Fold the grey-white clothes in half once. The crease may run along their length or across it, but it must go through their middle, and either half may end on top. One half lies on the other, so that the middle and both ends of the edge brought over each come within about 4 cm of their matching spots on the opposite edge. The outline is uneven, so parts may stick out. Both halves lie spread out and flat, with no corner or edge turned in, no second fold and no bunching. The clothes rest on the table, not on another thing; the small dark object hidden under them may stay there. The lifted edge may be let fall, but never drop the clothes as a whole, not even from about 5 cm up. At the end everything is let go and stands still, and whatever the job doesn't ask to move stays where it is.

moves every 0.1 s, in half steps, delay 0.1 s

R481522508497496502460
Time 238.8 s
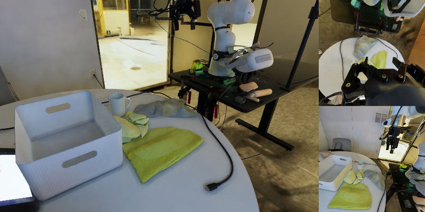C529 R526525460510599494566489426088e610427538

R464544518495492506460
R445564526491488508460
R434576534490486510460
R429580537491484511460
R429580537491484511463
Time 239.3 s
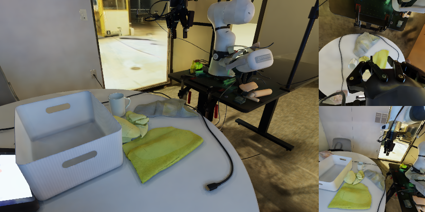C529 R520533462507599489570488429053e607427537

R430578536492482510472
R430578536492482510481
R429578535491482511490
R430580532491484511500
R432582528490484510500
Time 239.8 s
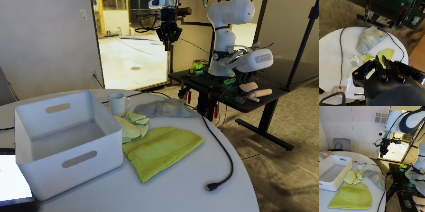C529 R509546468501599484577489437020e598425532

R434582524490484510500
R434584521490484510500
R433584520490484510500
R432584518491484511500
R428584519492484513500
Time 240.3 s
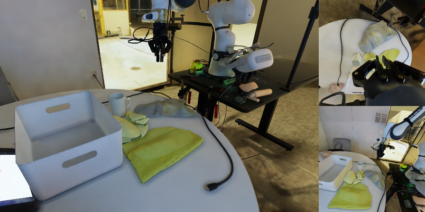C529 R499561473497597476582489445020e585425524

R422586518492482513500
R420586519495482513500
R418590518495482513500
R418592518495482513500
R418594518495484513500
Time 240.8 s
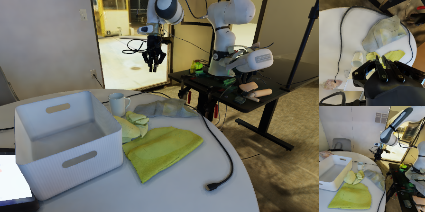C529 R489576477493594468588491454020e568430510

R421596516495484513500
R424598509491484511500
R427598504491482511500
R430598500488482511500
R435592494488484511500
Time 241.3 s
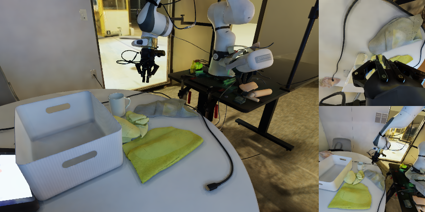C529 R480590480490593464592495461020e553438501

R441584492490486510500
R448572492491488508500
R457552491493492507500
R465542488493494507500
R469534487493494507500
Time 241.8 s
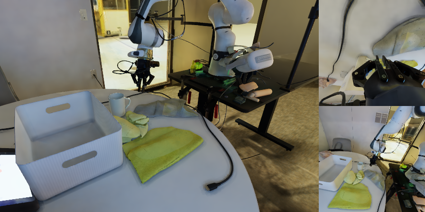C529 R473604480490591459595497469020e541449496

R474530487493494507500
R475526488493496507500
R476524490495496506500
R477524492495496506500
R479522490495496506500
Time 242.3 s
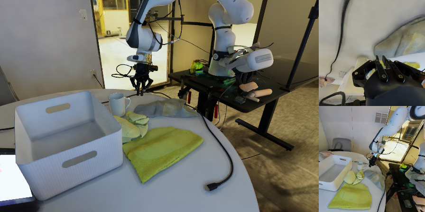C529 R472608478489590458596498471020e538453495

R480520492495498506500
R481514494493498505500
R482510495495498503500
R482506495495500503500
R482502495
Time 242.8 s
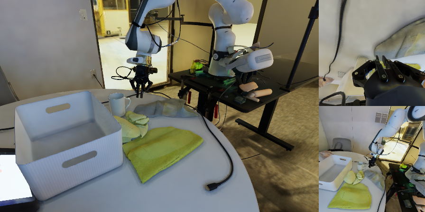C529 R471611477489589457596499472020e536455495

R483502497
R485502496
R486502497
R490502500
R496502501
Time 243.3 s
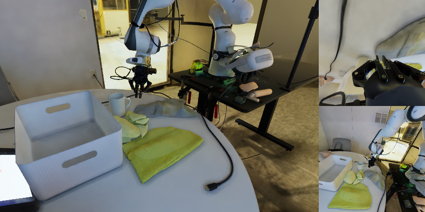C529 R469611477487588455596500472020e535455496

hold
hold
hold
hold
hold
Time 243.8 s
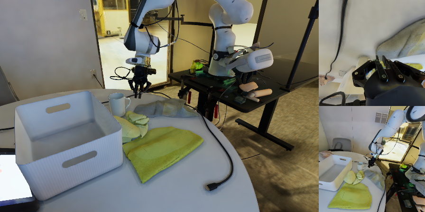C529 R469611477487588455596500472020e534456496

hold
R498526487
R495552475
R493560473
R492568474
R488566476
R486554483
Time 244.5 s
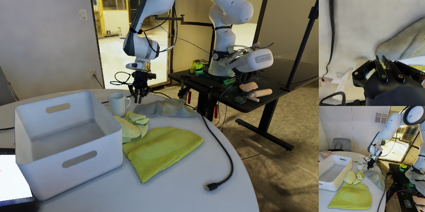C529 R469619472488588454596499472020e531462493

R486542487
R488530494
R489520495
R494516499504500502480
R497516499506498501480
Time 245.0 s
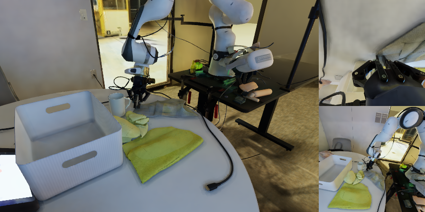C529 R468623470487587453596499472019e529466492

R499516503506498501483
R506518505506498498490
R509518506506498498491
R509518506506498498491
R509518506506498498491
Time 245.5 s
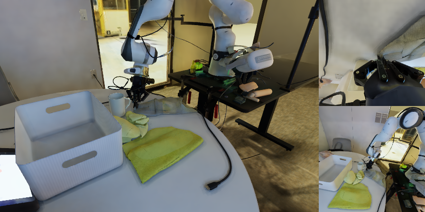C529 R466623469486587453596500472010e529466492

R509518506506498498491
R509518506506498498491
R509518506506498498491
R509518506
R512498506492502498491
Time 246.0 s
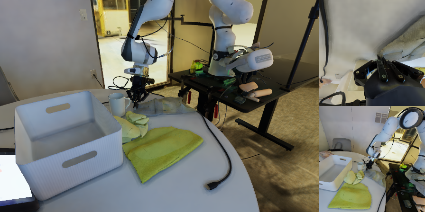C529 R466623469486587453596500472010e529466492

R515478507480504499491
R525444507464508498491
R533412509453510499491
R528414509461508500491
R520422508475506503491
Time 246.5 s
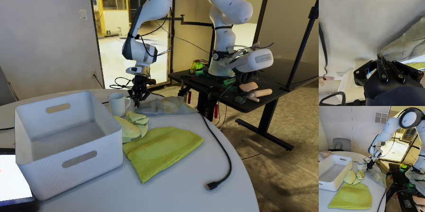C529 R468620470486580442595494469009e528465496

R513438498485504503492
R514452488491500501492
R514460485493500500492
R512464489494500502492
R509468496
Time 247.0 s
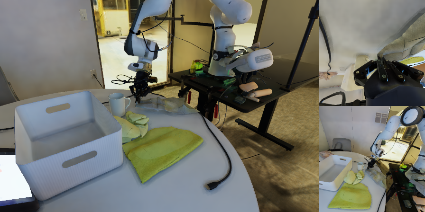C529 R469615471484576437595493468009e529461501

R506476501
R502486503
R499496503
R498502504
R498506504
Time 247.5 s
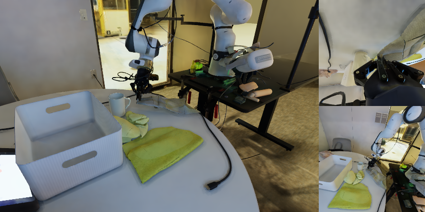C529 R471611470484575435595493468009e531458502

R497506502
R497506502
R496506501
R497506499
R497506499
R497506499
R497506499
R487526506513506498492
R479542512524514496492
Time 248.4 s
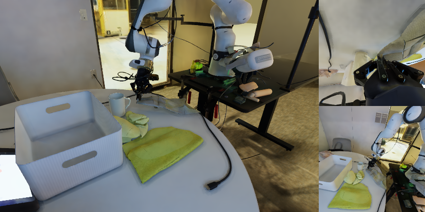C529 R471611471483574435594493468009e531458502

R479542512525512497492
R480546506525514495492
R482544503525514495492
R482544505524516493492
R482540505523514494492
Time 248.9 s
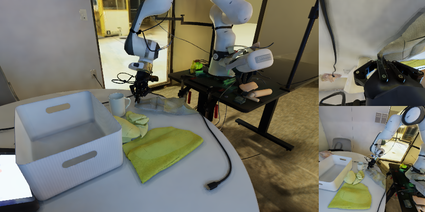C529 R468617473480582446592497462009e530461498

R486532505517512496492
R486526505515512497492
R489524505515512497492e504522463
R489524505517512496492e504522461
R491520504514512495492
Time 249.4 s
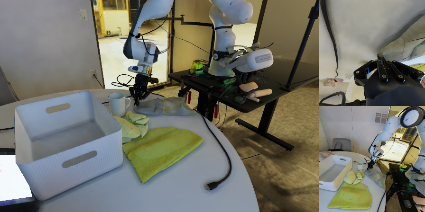C529 R467622474479586453590499457009e529465494

R490520502512510496492
R491520504510508498492
R492520506508506497514
R495520506508506497511
R495520506508506497511
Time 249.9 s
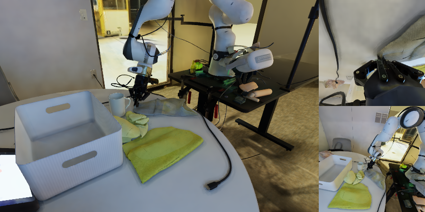C529 R466623474478587455589499455014e529465492

R497518507508504497500
R499516506508504497500
R499516506508504497500
R499516506508504497500
R499516506506502498500
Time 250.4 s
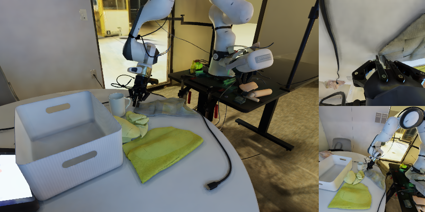C529 R466623474478587456589500454020e529466491

R499516506506502498500
R499516506
R499516506
R499516506
R499516506
R499516506
R499516506
R499516506
R499516506
R499516506
R499516506
R499516506
R499516506
R499516506
R499516506
R499516506
R500502500502490499500
R501490494498480501500
R502490482498470501500
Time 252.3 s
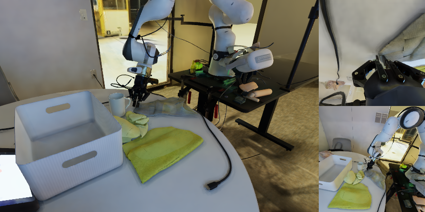C529 R466623474478588457589500455020e530466491

R501490470496464501500
R500496468496472501500
R499506471496482501500
R501510480497490499500
R501510484497492499500
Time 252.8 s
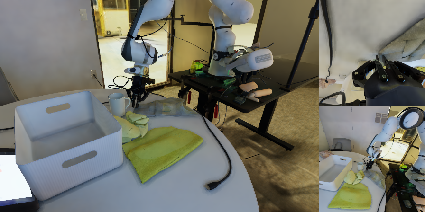C529 R465623470484587454594500467020e529467490

R503508486497492499480
R505508489499494498480
R504508492500494500483
R504508495500494500491
R507510495500494500491
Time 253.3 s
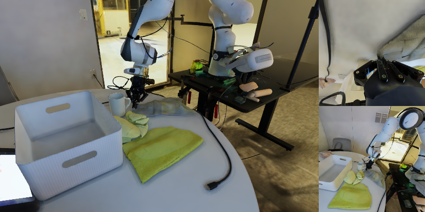C529 R465623469484587453595500467009e529467490

R507508495500494500492
R507508495
R507508495
R507508495
R507508495
R510492500494490499492
R515476504487486499492
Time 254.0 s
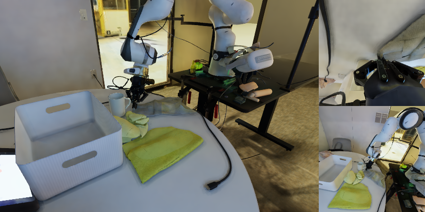C529 R465623469484587453595500469009e529467491

R520452508480480499492
R526432513476480500492
R522434514481486501492e516450537
R517436510487492502492e519452528
R514444503490496502492
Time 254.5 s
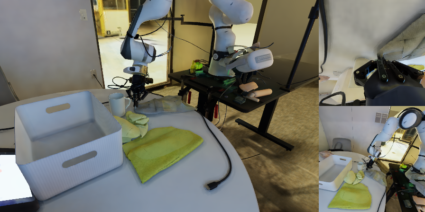C529 R467620470490583445597497477009e528466493

R515454497492496503492
R515458497494496502492
R513460498494498502492
R509462499
R503468501
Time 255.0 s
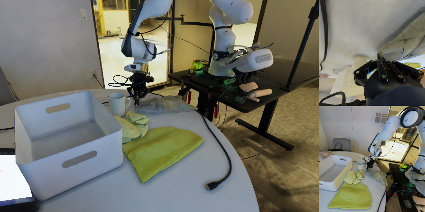C529 R468617470490582443598497479009e530463494

R500478500
R498490501
hold
R498508501
R497510499
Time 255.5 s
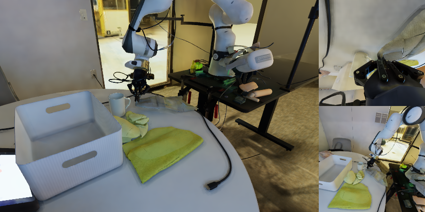C529 R469613470490580441598497479009e532460496

R497510499
R496510498
R496510498
R496510498
R496508498
R495506496
R493504497
R493502497
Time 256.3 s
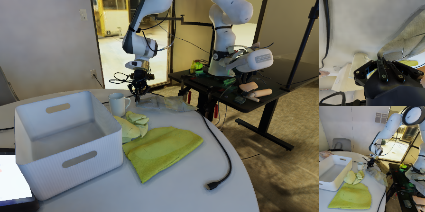C529 R469614470490580441598497479009e531460496

R494502499
hold
hold
hold
hold
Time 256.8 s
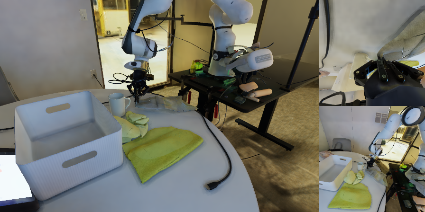C529 R468614470490580441598497479009e531461496

R497498509504514499492
R494498516508528497492
R491502526512542496492
R494504531514548495492
R498508533515552494492
R501512533514554493492
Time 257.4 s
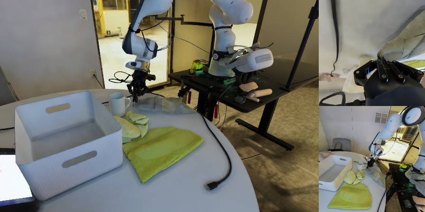C529 R465615474480583448593499463009e531461495

R503522532514550493492
R504530531513546494492
R504532524511536495492
R501532516509526496492
R500526510508516497492
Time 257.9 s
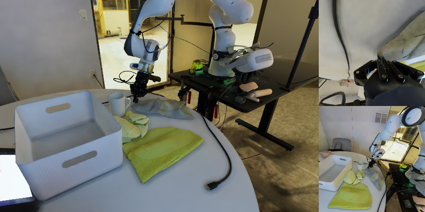C529 R465619479470586459580499440009e531463493

R497520507506512498492e504520468
R496512505506508498523e507514471
R496506505506508498523
R496502505504506499522
R499500506504506499513
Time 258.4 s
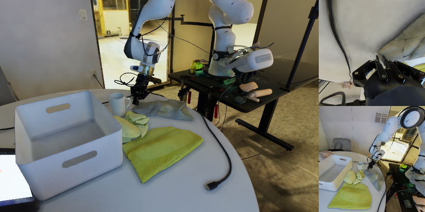C529 R464622479469587461578499437028e530465491

R500500507504506499505
R500500507504506499500
R501500504504504499500
hold
hold
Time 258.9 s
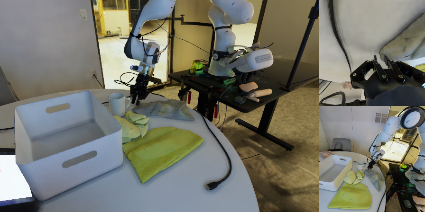C529 R464622480469587462577500436032e531465489

hold
hold
hold
R507474510500488500500
R513450515502474499500
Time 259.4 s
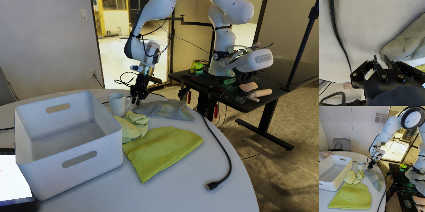C529 R464622480469588463576500435032e532465488

R511448509502466499490
R506448498499466498490
R504456488496468498493
R503466483493468497500
R507474485492478496500
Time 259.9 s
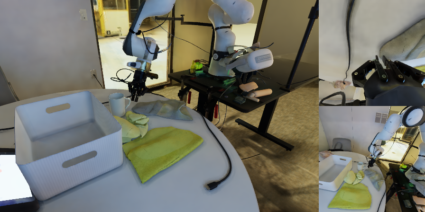C529 R463618481476590462587503452023e533462490

R508480490492486496500
R507482493492492498500
R506482491492494498500
R506482491492494498500
R506482491492494498500
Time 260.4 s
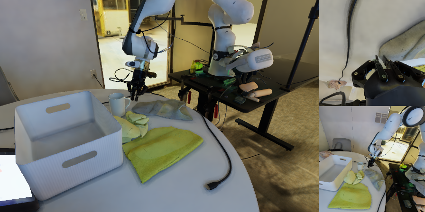C529 R463617481479590461590502456023e533462490

R505484494492496498500
R508486497
R510492498
R509496496
R508500494
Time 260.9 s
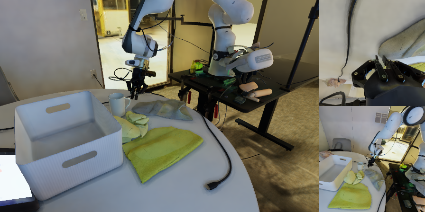C529 R463615481480588457590500457023e533460492

R504502495
hold
R497504502
R496504505
R496504505
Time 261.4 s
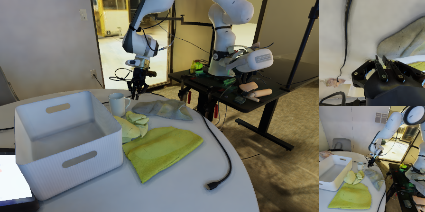C529 R464615480481588457590499457023e533460492

R498504504
R497504502
R497504502
R497504502
R497504502
R494522485503496501500
R490542468503492501500
R488554462503492501500
R486562466503494501500
R487556478
R485544486
R484530491502500503478
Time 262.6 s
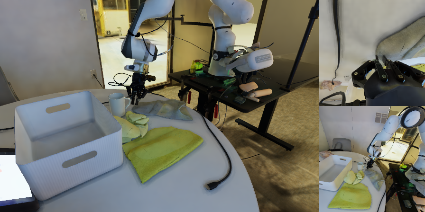C529 R464622475483588456592498461023e531465490

R485518493503500505478
R488514494502502503481
R491514494502502503490
R492512496
R492512496
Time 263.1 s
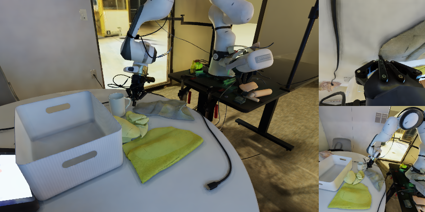C529 R463622474483588456592498460001e530467490

R494510495
R495508496
R498506497
R500506500
R501504502
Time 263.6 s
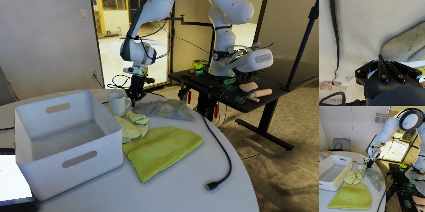C529 R462623473481588457591500460001e530468489

R507486503497498499500
R509468503494498502500
R519444499490496502500
R528418498485496503500
R528420498485496503500
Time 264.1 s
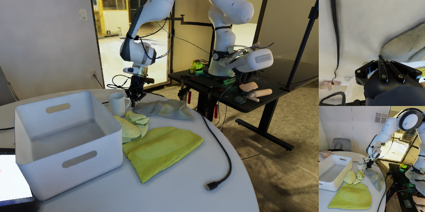C529 R462623473481588457592501461001e530468489

R523430498487498502500
R520446498488498501500
R518460497490500500500
R516466499490500500500
R514468500490500500500
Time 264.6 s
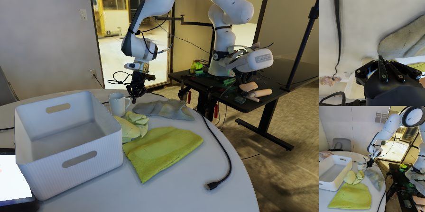C529 R464617473481587454592500462001e532462491

R510470500493500500500
R506476501
R503484501
R501494502
R500504500
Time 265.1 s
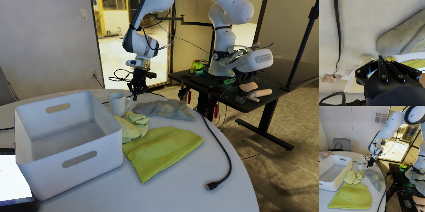C529 R465613473480585451592499461001e534459492

R500508500
R500508500
R499508498
R499508498
R499508498
R499508498
R499508498
R497508499
R497506499
R494504499
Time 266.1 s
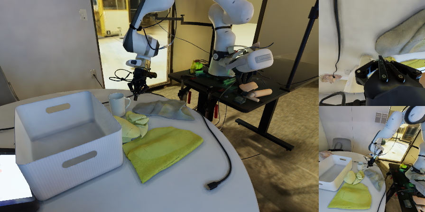C529 R466613473481585451592499462001e534459493

R494502499
R494502499
hold
hold
hold
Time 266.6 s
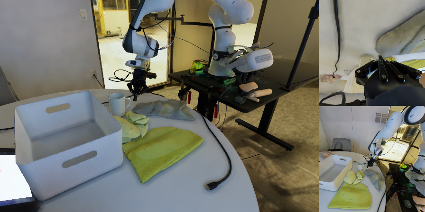C529 R465613473481585451593499462001e533459492

hold
hold
R500518514508508497520
R500532524512514496520
R501538526514516495517
R497540509509514496508
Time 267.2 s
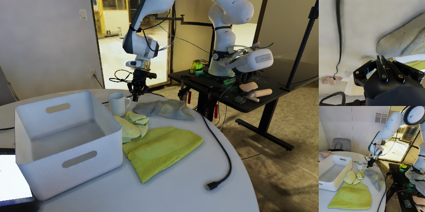C529 R466616476480587455591499459021e533461492

R493538497506510498500
R490532490504508499500
R489528488503506501500
R490520492503506501500
R490516492503506501500
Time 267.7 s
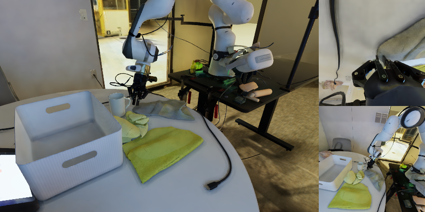C529 R465621475481588457591499457021e531465490

R490516492503506501500
R492516491
R494518492
R495520493
R497518495
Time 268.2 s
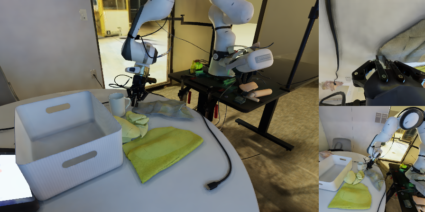C529 R464623474480588456590499457021e530467490

R499518496
R501516497
R502516499
R502516499
R502516499
R502516499
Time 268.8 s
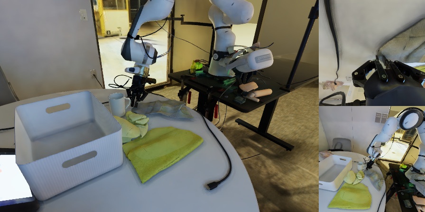C529 R463623473480588456590499456021e530467489

R502516499
R503516501
R503516501
R503516501
R506516501
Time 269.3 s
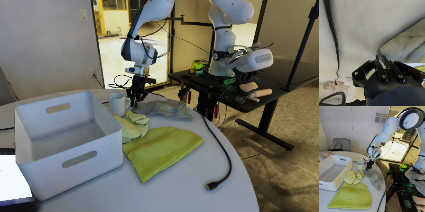C529 R463623473479588457590500456021e530467489

R506516501
R506516501503500501480
R506516501503500501480
R505516504503500501483
R509518503503498498492
R509516503503498498492
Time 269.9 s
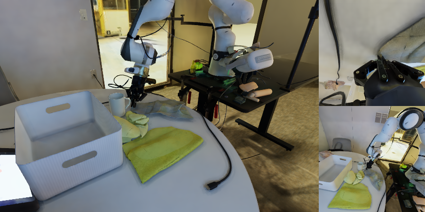C529 R462623473478588457589500455009e530467489

R509516503503498498492
R509516503
R509516503
R509516503
R509516503
R512496504500498500492
R514476503496496501492
R523450501491496501492
R532422500487494502492
R532424500487494502492
R527432501490494502492
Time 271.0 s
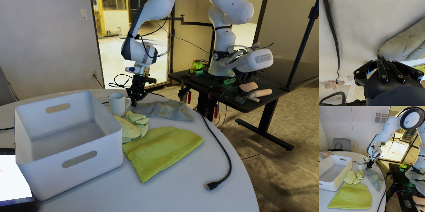C529 R463621473478587456589499455009e531466489

R521444502492494503492
R518458502492494503492
R517464503494492502492
R517468503494492502492
R512470504494494502492
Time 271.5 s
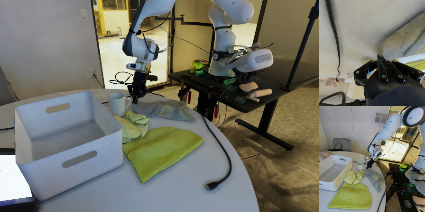C529 R465617472479586454590498455009e533462491

R508474504
R504484502
R501494502
hold
R497506499
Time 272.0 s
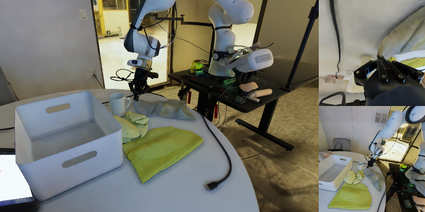C529 R467613473479585451590498457009e534458492

R497508499
R497508499
R497508499
R497508499
R497508499
R497508499
R497506499
R494506499
R494504499
R493502497
R496502498
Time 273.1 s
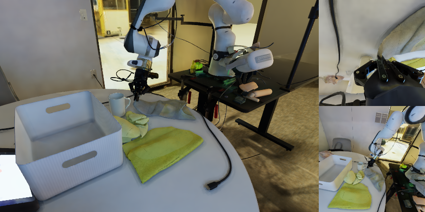C529 R467613473479585452591498458009e534459492

hold
hold
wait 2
R512450496490494502492
R525404495477488506492
R546360492474484508492
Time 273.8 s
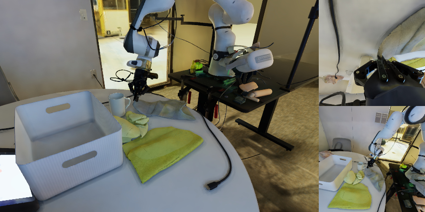C529 R467612472480583449591497460009e536456494

R565328496476482507492
R562358498485486506492
R581362490488486504492
R597370486490484502492
R626382478493482500492
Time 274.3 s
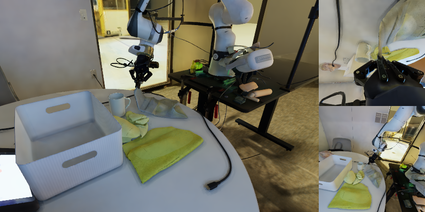C529 R471592471481578440595498468009e545444502

R607410482494488499492
R622414476496488498492
R595442483498492497492
R572460491
R547474497
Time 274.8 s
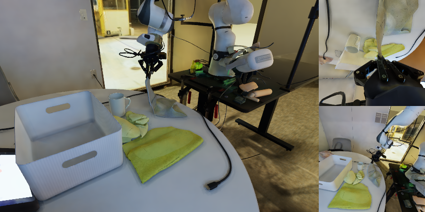C529 R487577467486575436597499477009e559433509

R533486502
R526490502
R524492500
R520492501
R514490500
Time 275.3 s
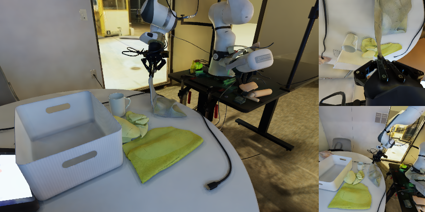C529 R490576467487576436597498478009e563431511

R506492501
R499496503
hold
R497504502
R498504501
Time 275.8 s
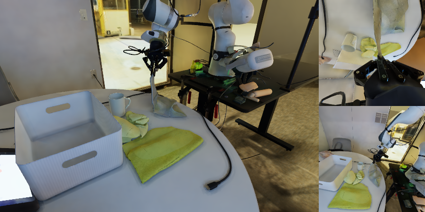C529 R491575467487576436597497477009e565430511

R499504498
R499504498
R499504498
R499504498
R499504498
R499504498
R529508492499498498492
R556510486499498496492
R583512479498498494492
R570506481
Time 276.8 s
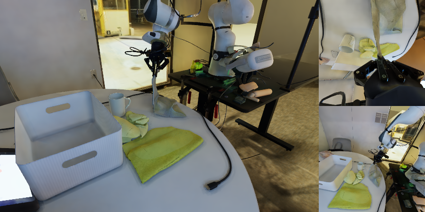C529 R495577467489576436597495478009e565430511

R571508480496500498492
R571514480496500498492
R580522479
R563516483497500499492
R563524483497498499492
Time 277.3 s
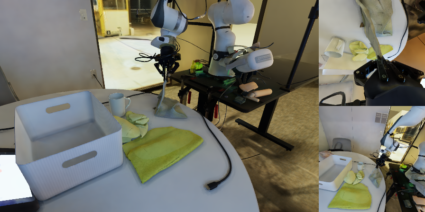C529 R509581463494576436597490478009e566430510

R562532484497496499492
R565540482496496498492
R560540481496494498492
R552540483
R540536484497496499492
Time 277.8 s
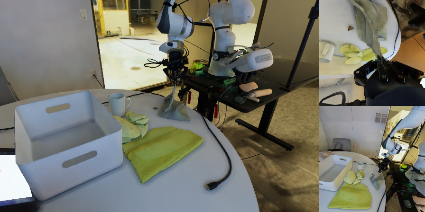C529 R520587461497576435597486480009e565431507

R534532486
R527528486500498500492
R522522487
R518518487498498501492
R516516489
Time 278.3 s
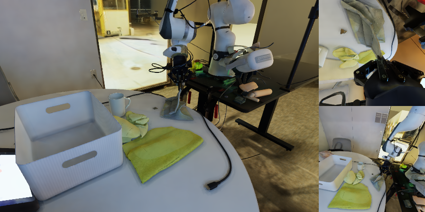C529 R526592460500576435597484482009e563433503

R515516490498498501492
R516516489
R515514490
R510510490
R506508491
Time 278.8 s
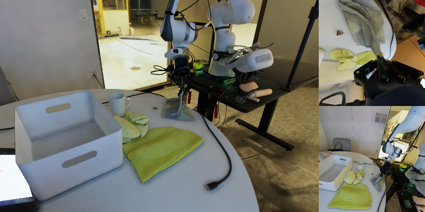C529 R529594459502577436597484483009e561434502

R503506493
R503506493
R503504493
R501504497
hold
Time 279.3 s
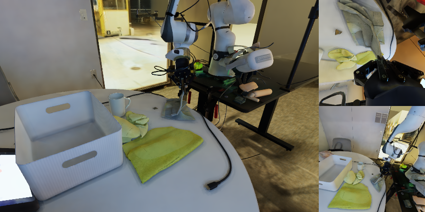C529 R530594458501576435597485483009e561434501

hold
hold
hold
hold
hold
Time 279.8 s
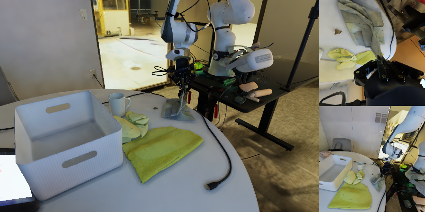C529 R530595458501576435597485483009e561434501

hold
hold
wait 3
R509514489503498493492
R518526480505498487492
R520528479505498487492
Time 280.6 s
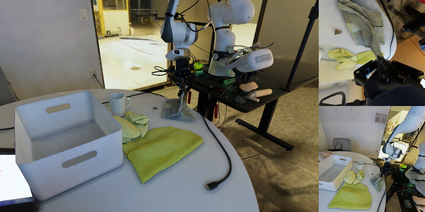C529 R530595457501576435597484483009e560435501

R524536478509500484492
R529542482512500482492
R532546483512500479492
R534550486515500480492
R538552491516498481492
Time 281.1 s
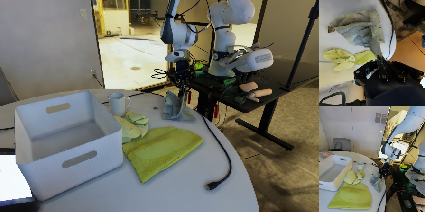C529 R530595453503575434596480482009e559436499

R538556495516496481492
R540558499519496482492
R543562502519494482492
R543564506521494481492
R541562513520494484492
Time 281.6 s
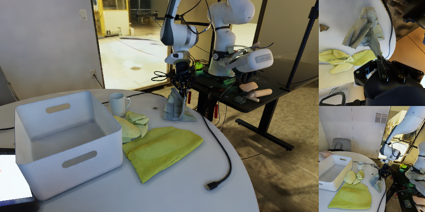C529 R531596449506575434596477482009e559437497

R541562520521494485492e482532449
R540560526520496486492e484530453
R538560530520496486492
R536558534521496488492
R534558535521498488492
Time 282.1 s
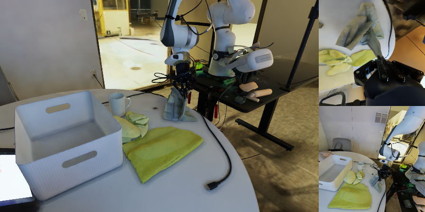C529 R532597447508575434595475483009e559437495

R534558535521498488492
R534558535520498486492
R533558538521498488492
R533558538519498489492
R533558538519498489492
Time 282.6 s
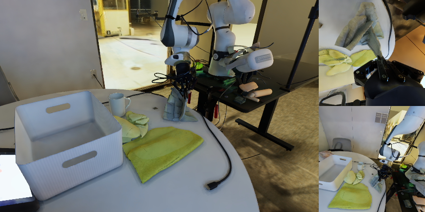C529 R532597446508575435595475483009e559437495

R533558538519498489492
R532558539519498489492
R500500500500500500492
hold
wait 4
R502502503
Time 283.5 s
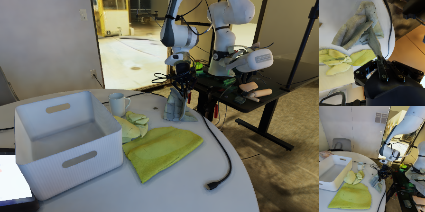C529 R532597446508575434595475483009e559437495

R502502503
R502502503
R502502503
R502502503
R502502503
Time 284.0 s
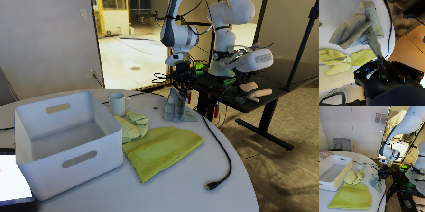C529 R532597446508575434595475483009e559437495

R502502503
R502502503
R502502503
R502502503
R502502503
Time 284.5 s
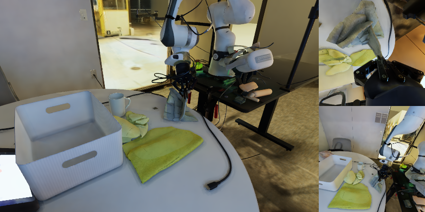C529 R532597446508575434595475483009e559437495

R502502503
R502504503
R502504503
R502504503
R502504503
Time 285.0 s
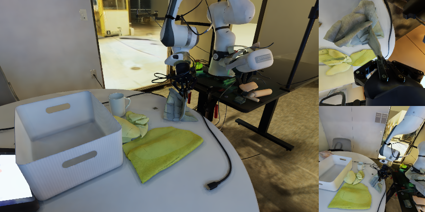C529 R532597446508575434595475483009e559437495

R502504503
R502504503
R502504503
R502504503
R504504502
R504504502
R488486511505504514492
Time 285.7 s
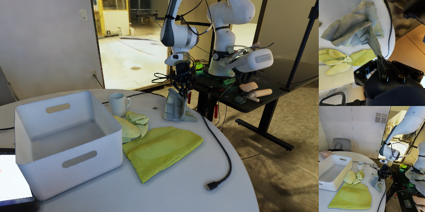C529 R532596446508575434595475483009e559437495

R471468518508508526492
R452450529506512537492
R440434537505514543492
R457438530503510532492
R478448520499506520492
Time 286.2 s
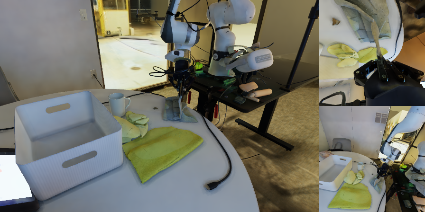C529 R524594449492577436597491477009e562435496

R494460509500502510492
R502470503
R504474502
R504474502
R503476501
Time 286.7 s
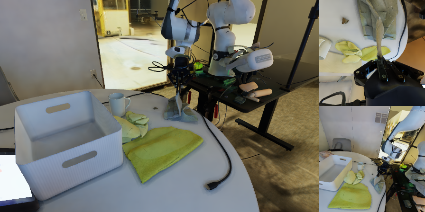C529 R522591450487576437597497476009e565433499

R501480502
R500486500
R500494500
hold
R500506500
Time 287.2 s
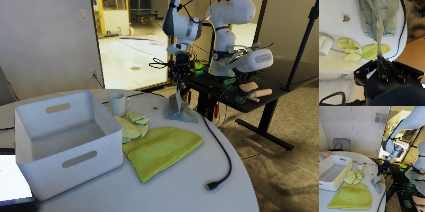C529 R523587451485576436597498476009e568431502

R500508500
R500506500
R499506498
R499506498
R499506498
R499506498
R499506498
R499506498
R496504498
R496502498
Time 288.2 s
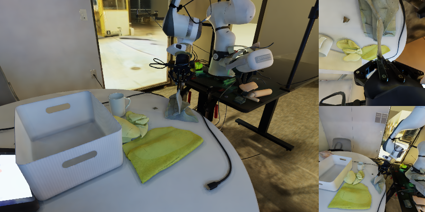C529 R523588451486576437597498476009e568431502

R495500496
R498500497
hold
hold
hold
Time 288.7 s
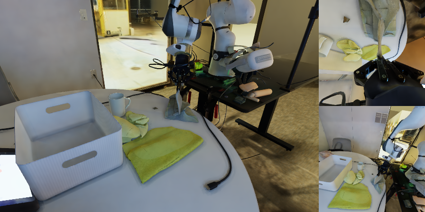C529 R522588451486576437597498475009e567432501

hold
R474498508499502498492
R448496517
R432502521
R425510525
R452526519499502503492
R481540511
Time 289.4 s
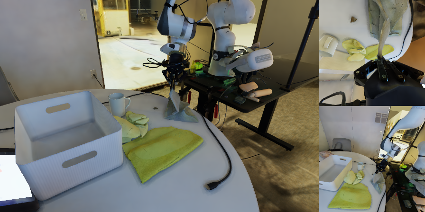C529 R514588453485576437596498474009e565433501

R513544501499500503492
R527538496500500507492e496520452
R531528493500498507492e517514444
R531518493500496507492
R533510492500496507492
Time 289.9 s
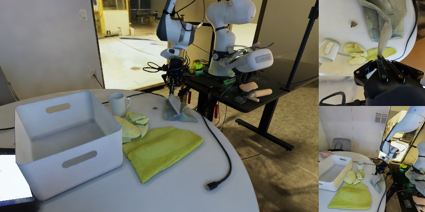C529 R515594453483576438596498471009e562436494

R528506498499496506492
R524504503497498507492
R524502503497498507492e527502476
R525504505497498507492
R527504503499498506492
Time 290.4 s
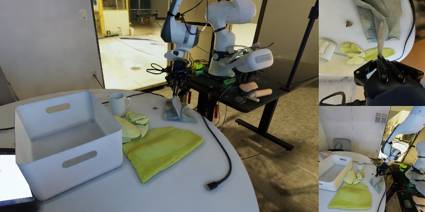C529 R519595451481576438596500471009e568437487

R522504504
R515502507e519502485
R508500509e513500491
R508500509
R510500508
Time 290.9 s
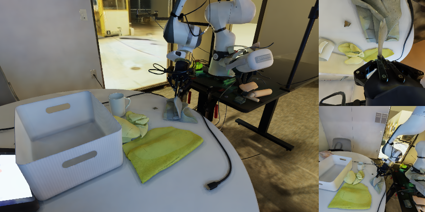C529 R521596451481576438596501472009e571438484

R510500508
R507500507
R506498505
R504498502
hold
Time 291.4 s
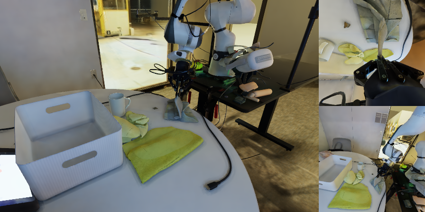C529 R522596452481576438596502472009e571438484

hold
hold
hold
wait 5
R519494496490498502492
R540490494480498502492
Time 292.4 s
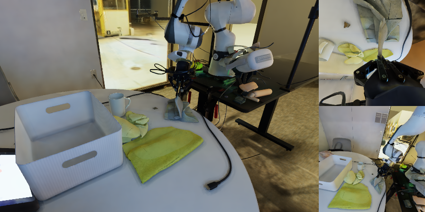C529 R522596451480575437596502472009e571438484

R540494499482496503492
R546504502488494501492
R541512503492494503492e532524451
R537516501494494502492e534528444
R532518504497494502492
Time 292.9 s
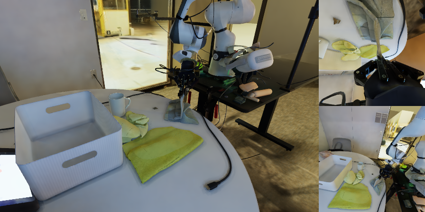C529 R530593449481567428596499473009e576438481

R526522506
R519520506e541534443
R516520506e548534443
R518520505
R519522504
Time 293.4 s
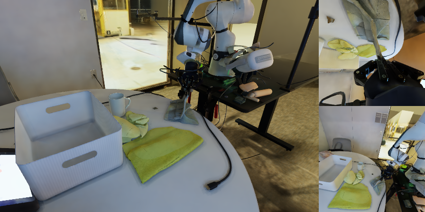C529 R534594449481565427597501475009e581441475

R515522504e552540445
R507518507e543536453
R504518509
R501518509504500495492
R497516509
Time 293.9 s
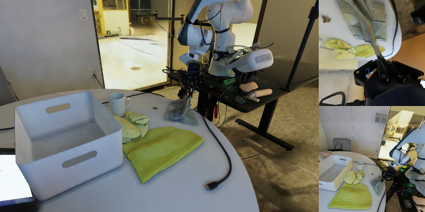C529 R537596448482565426597501477009e587444471

R495514511504502495492
R495514511504502495492
R497512509
R499512506
R499508503
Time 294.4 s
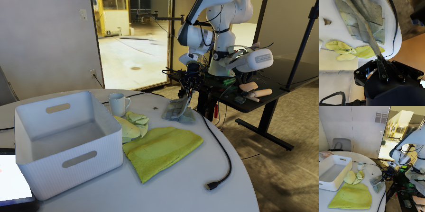C529 R536596449481566427597500475009e588445469

R500506500
R500504500
hold
hold
hold
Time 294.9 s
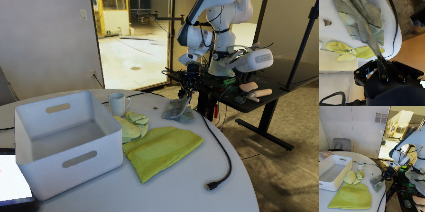C529 R536597449482566427597500476009e589446468

hold
hold
hold
R504500502500500500514
R507498500500502500514
R507482500502504499517e535484515
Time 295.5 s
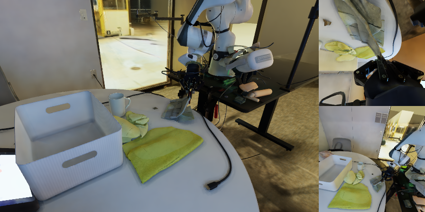C529 R536597450482567428597500476017e591445469

R506464498503504498508e545464540
R493428497510514498507
R483400500517522496505
R466376500520532491500
R460368501521538485500e504392709
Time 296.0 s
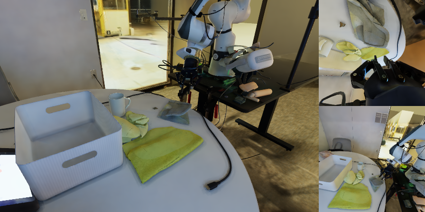C529 R528587452474574439595508468031e598439478

R451382514524542478500e506428664
R435392526530544477500e510456620
R445416516525536483500e515474577
R461440503516524489500e509486548
R491474497507514493500
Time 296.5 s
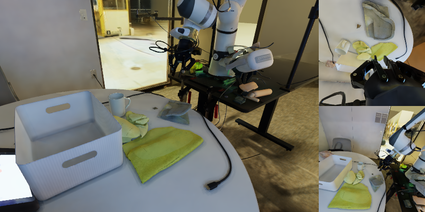C529 R518570454469583454588506452031e600428499

R511504505502506492500
R520518511500504493500
R521522512500502493500
R522522511500500493500
R521522510500500493500
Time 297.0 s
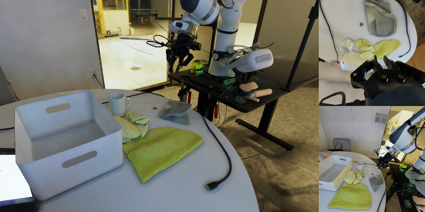C529 R515567454467584457586507449031e602428501

R518518505500500493500
R512512499
R507506495
hold
hold
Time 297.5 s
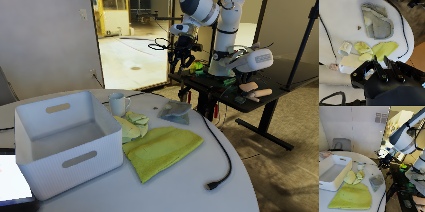C529 R518569455471585457586503448031e600427502

R496496498
R494496499
R493496497
R493496497
R494496499
hold
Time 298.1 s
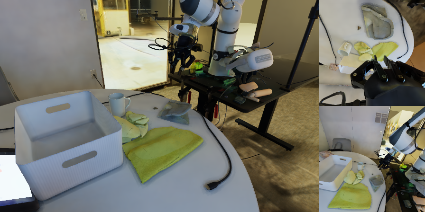C529 R518569454470585457586504448031e600427502

hold
hold
hold
hold
R518526497508496494470
R534550493519492489470
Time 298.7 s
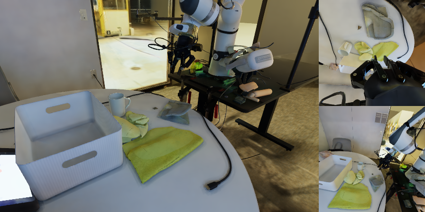C529 R518569455470586458586504449029e599427502

R540560491522490487473
R545572481524490481482
R547578477524488478492e503534410
R543574485525490480500e531540401
R553592495534490479500e559556374
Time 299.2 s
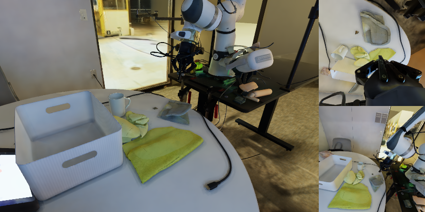C529 R523577452478591466590505456000e591429497

R558608506541492479500
R547604519539494483500
R539612524542496483500
R532616529542494483500
R525606529537496484500
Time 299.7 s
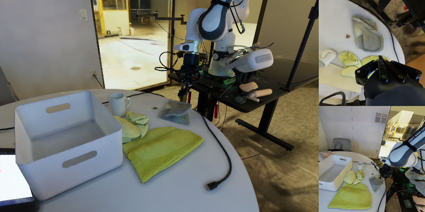C529 R532590448490597480594502465001e599436481

R519604531537498484500
R513600532535500483500
R510584532530502487500
R507578534522504490500
R510572535516506491500e492560442
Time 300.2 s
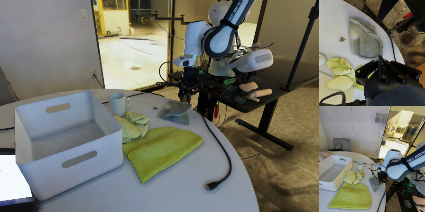C529 R534602448497600494596502471001e604448467

R511568534513508491500e486552451
R512562531510508493500
R512558528509508492500
R513554530507508493500
R515552529507506493500
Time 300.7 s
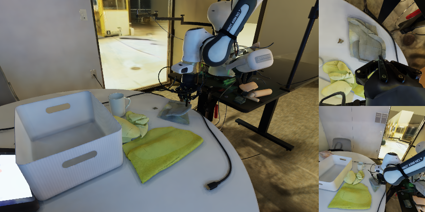C529 R533609448497600498596502471001e604454461

R516552530507506493500
R516552530507504493500
R516548530507504493500
R514542531507504493500
R514536531507506493500
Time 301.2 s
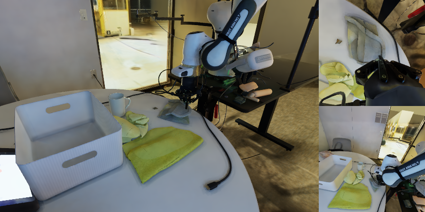C529 R533612448497600498596503471001e604457459

R516534530506506491500
R516532530506506491500
R518532529506506491500
R512528528505504494500
R508520519505504497500
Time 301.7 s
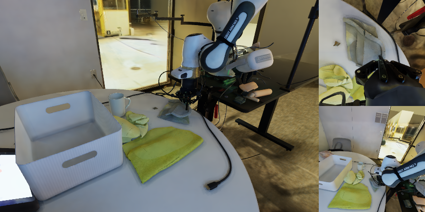C529 R535614450499600500595501470001e603459457

R504510509
hold
R502498496
R502496496
R502496496
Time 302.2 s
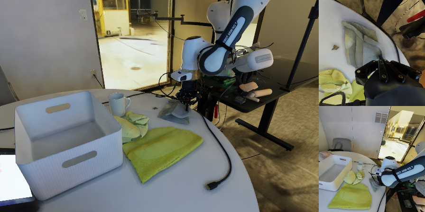C529 R535617452500600502595500469001e603461456

R502496499
R502496499
R503496501
R503496501
R503496501
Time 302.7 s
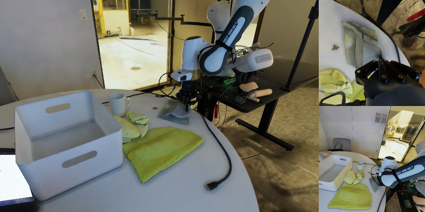C529 R535617452500600501595500468001e603460456

R503496501
R503490501
R503484501
R503472501
R501460502
R501444504
R503434508
R500416510
R498404511
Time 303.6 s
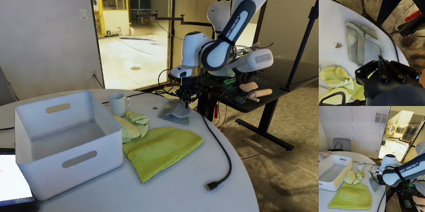C529 R534610451500600502595501468001e604455460

R501422512
R508448511e483440556
R512474511e482460537
R509486513
R504492512
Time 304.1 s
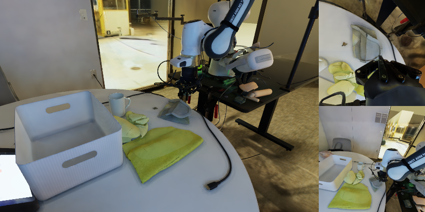C529 R534601451500600501595500468001e603447468

R500494510
R500494507
R499496503
hold
hold
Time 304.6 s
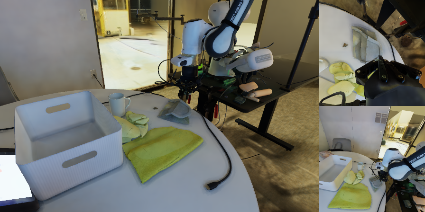C529 R534600452500600502595501468001e603446469

hold
hold
hold
hold
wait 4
R490466500492502503540
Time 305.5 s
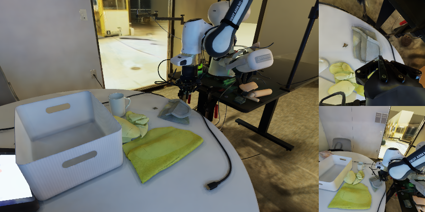C529 R534600452500600501595500468001e602444470

R482430503486504505540
R469400504480508506540
R473386507476510504540
R474392508474510501540
R474404511473510499531e467428645
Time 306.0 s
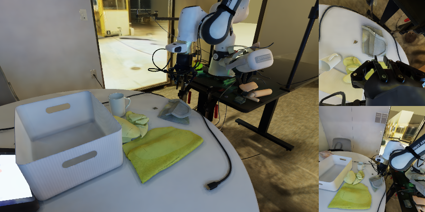C529 R523583454492600494593505465038e600436483

R475426510474508498522e484454603
R473442507478506500514
R483464500487502502505
R494478492494498502500
R505488487496496501500
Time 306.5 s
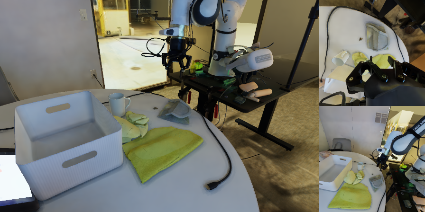C529 R517574457492598483591501458061e596428497

R507490485497494499500
R505490487
R504490488
R500490490
R499490491
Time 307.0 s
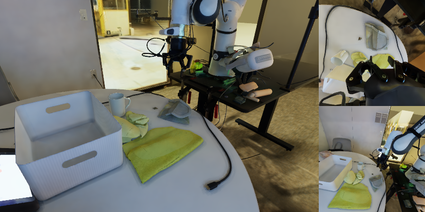C529 R518573456493598482592499460061e597428498

R495492493
R495494496
R496496498
hold
hold
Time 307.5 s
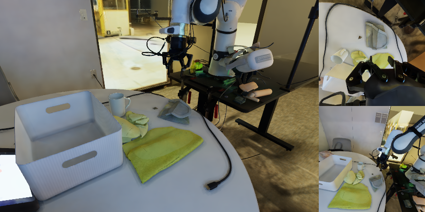C529 R518572455492598482592500461061e599428497

hold
hold
hold
hold
hold
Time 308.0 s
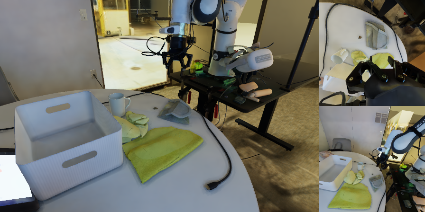C529 R518572455492598482592500461061e599429497

hold
hold
hold
hold
hold
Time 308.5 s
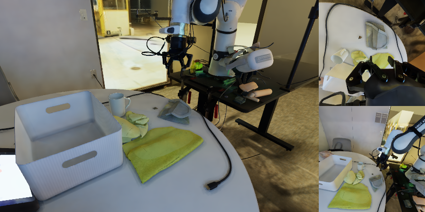C529 R518572455492598482592500461061e599429497

hold
hold
hold
hold
hold
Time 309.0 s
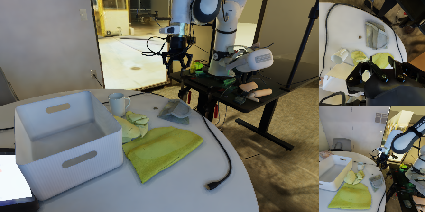C529 R518572455492598482592500461061e599429497

done
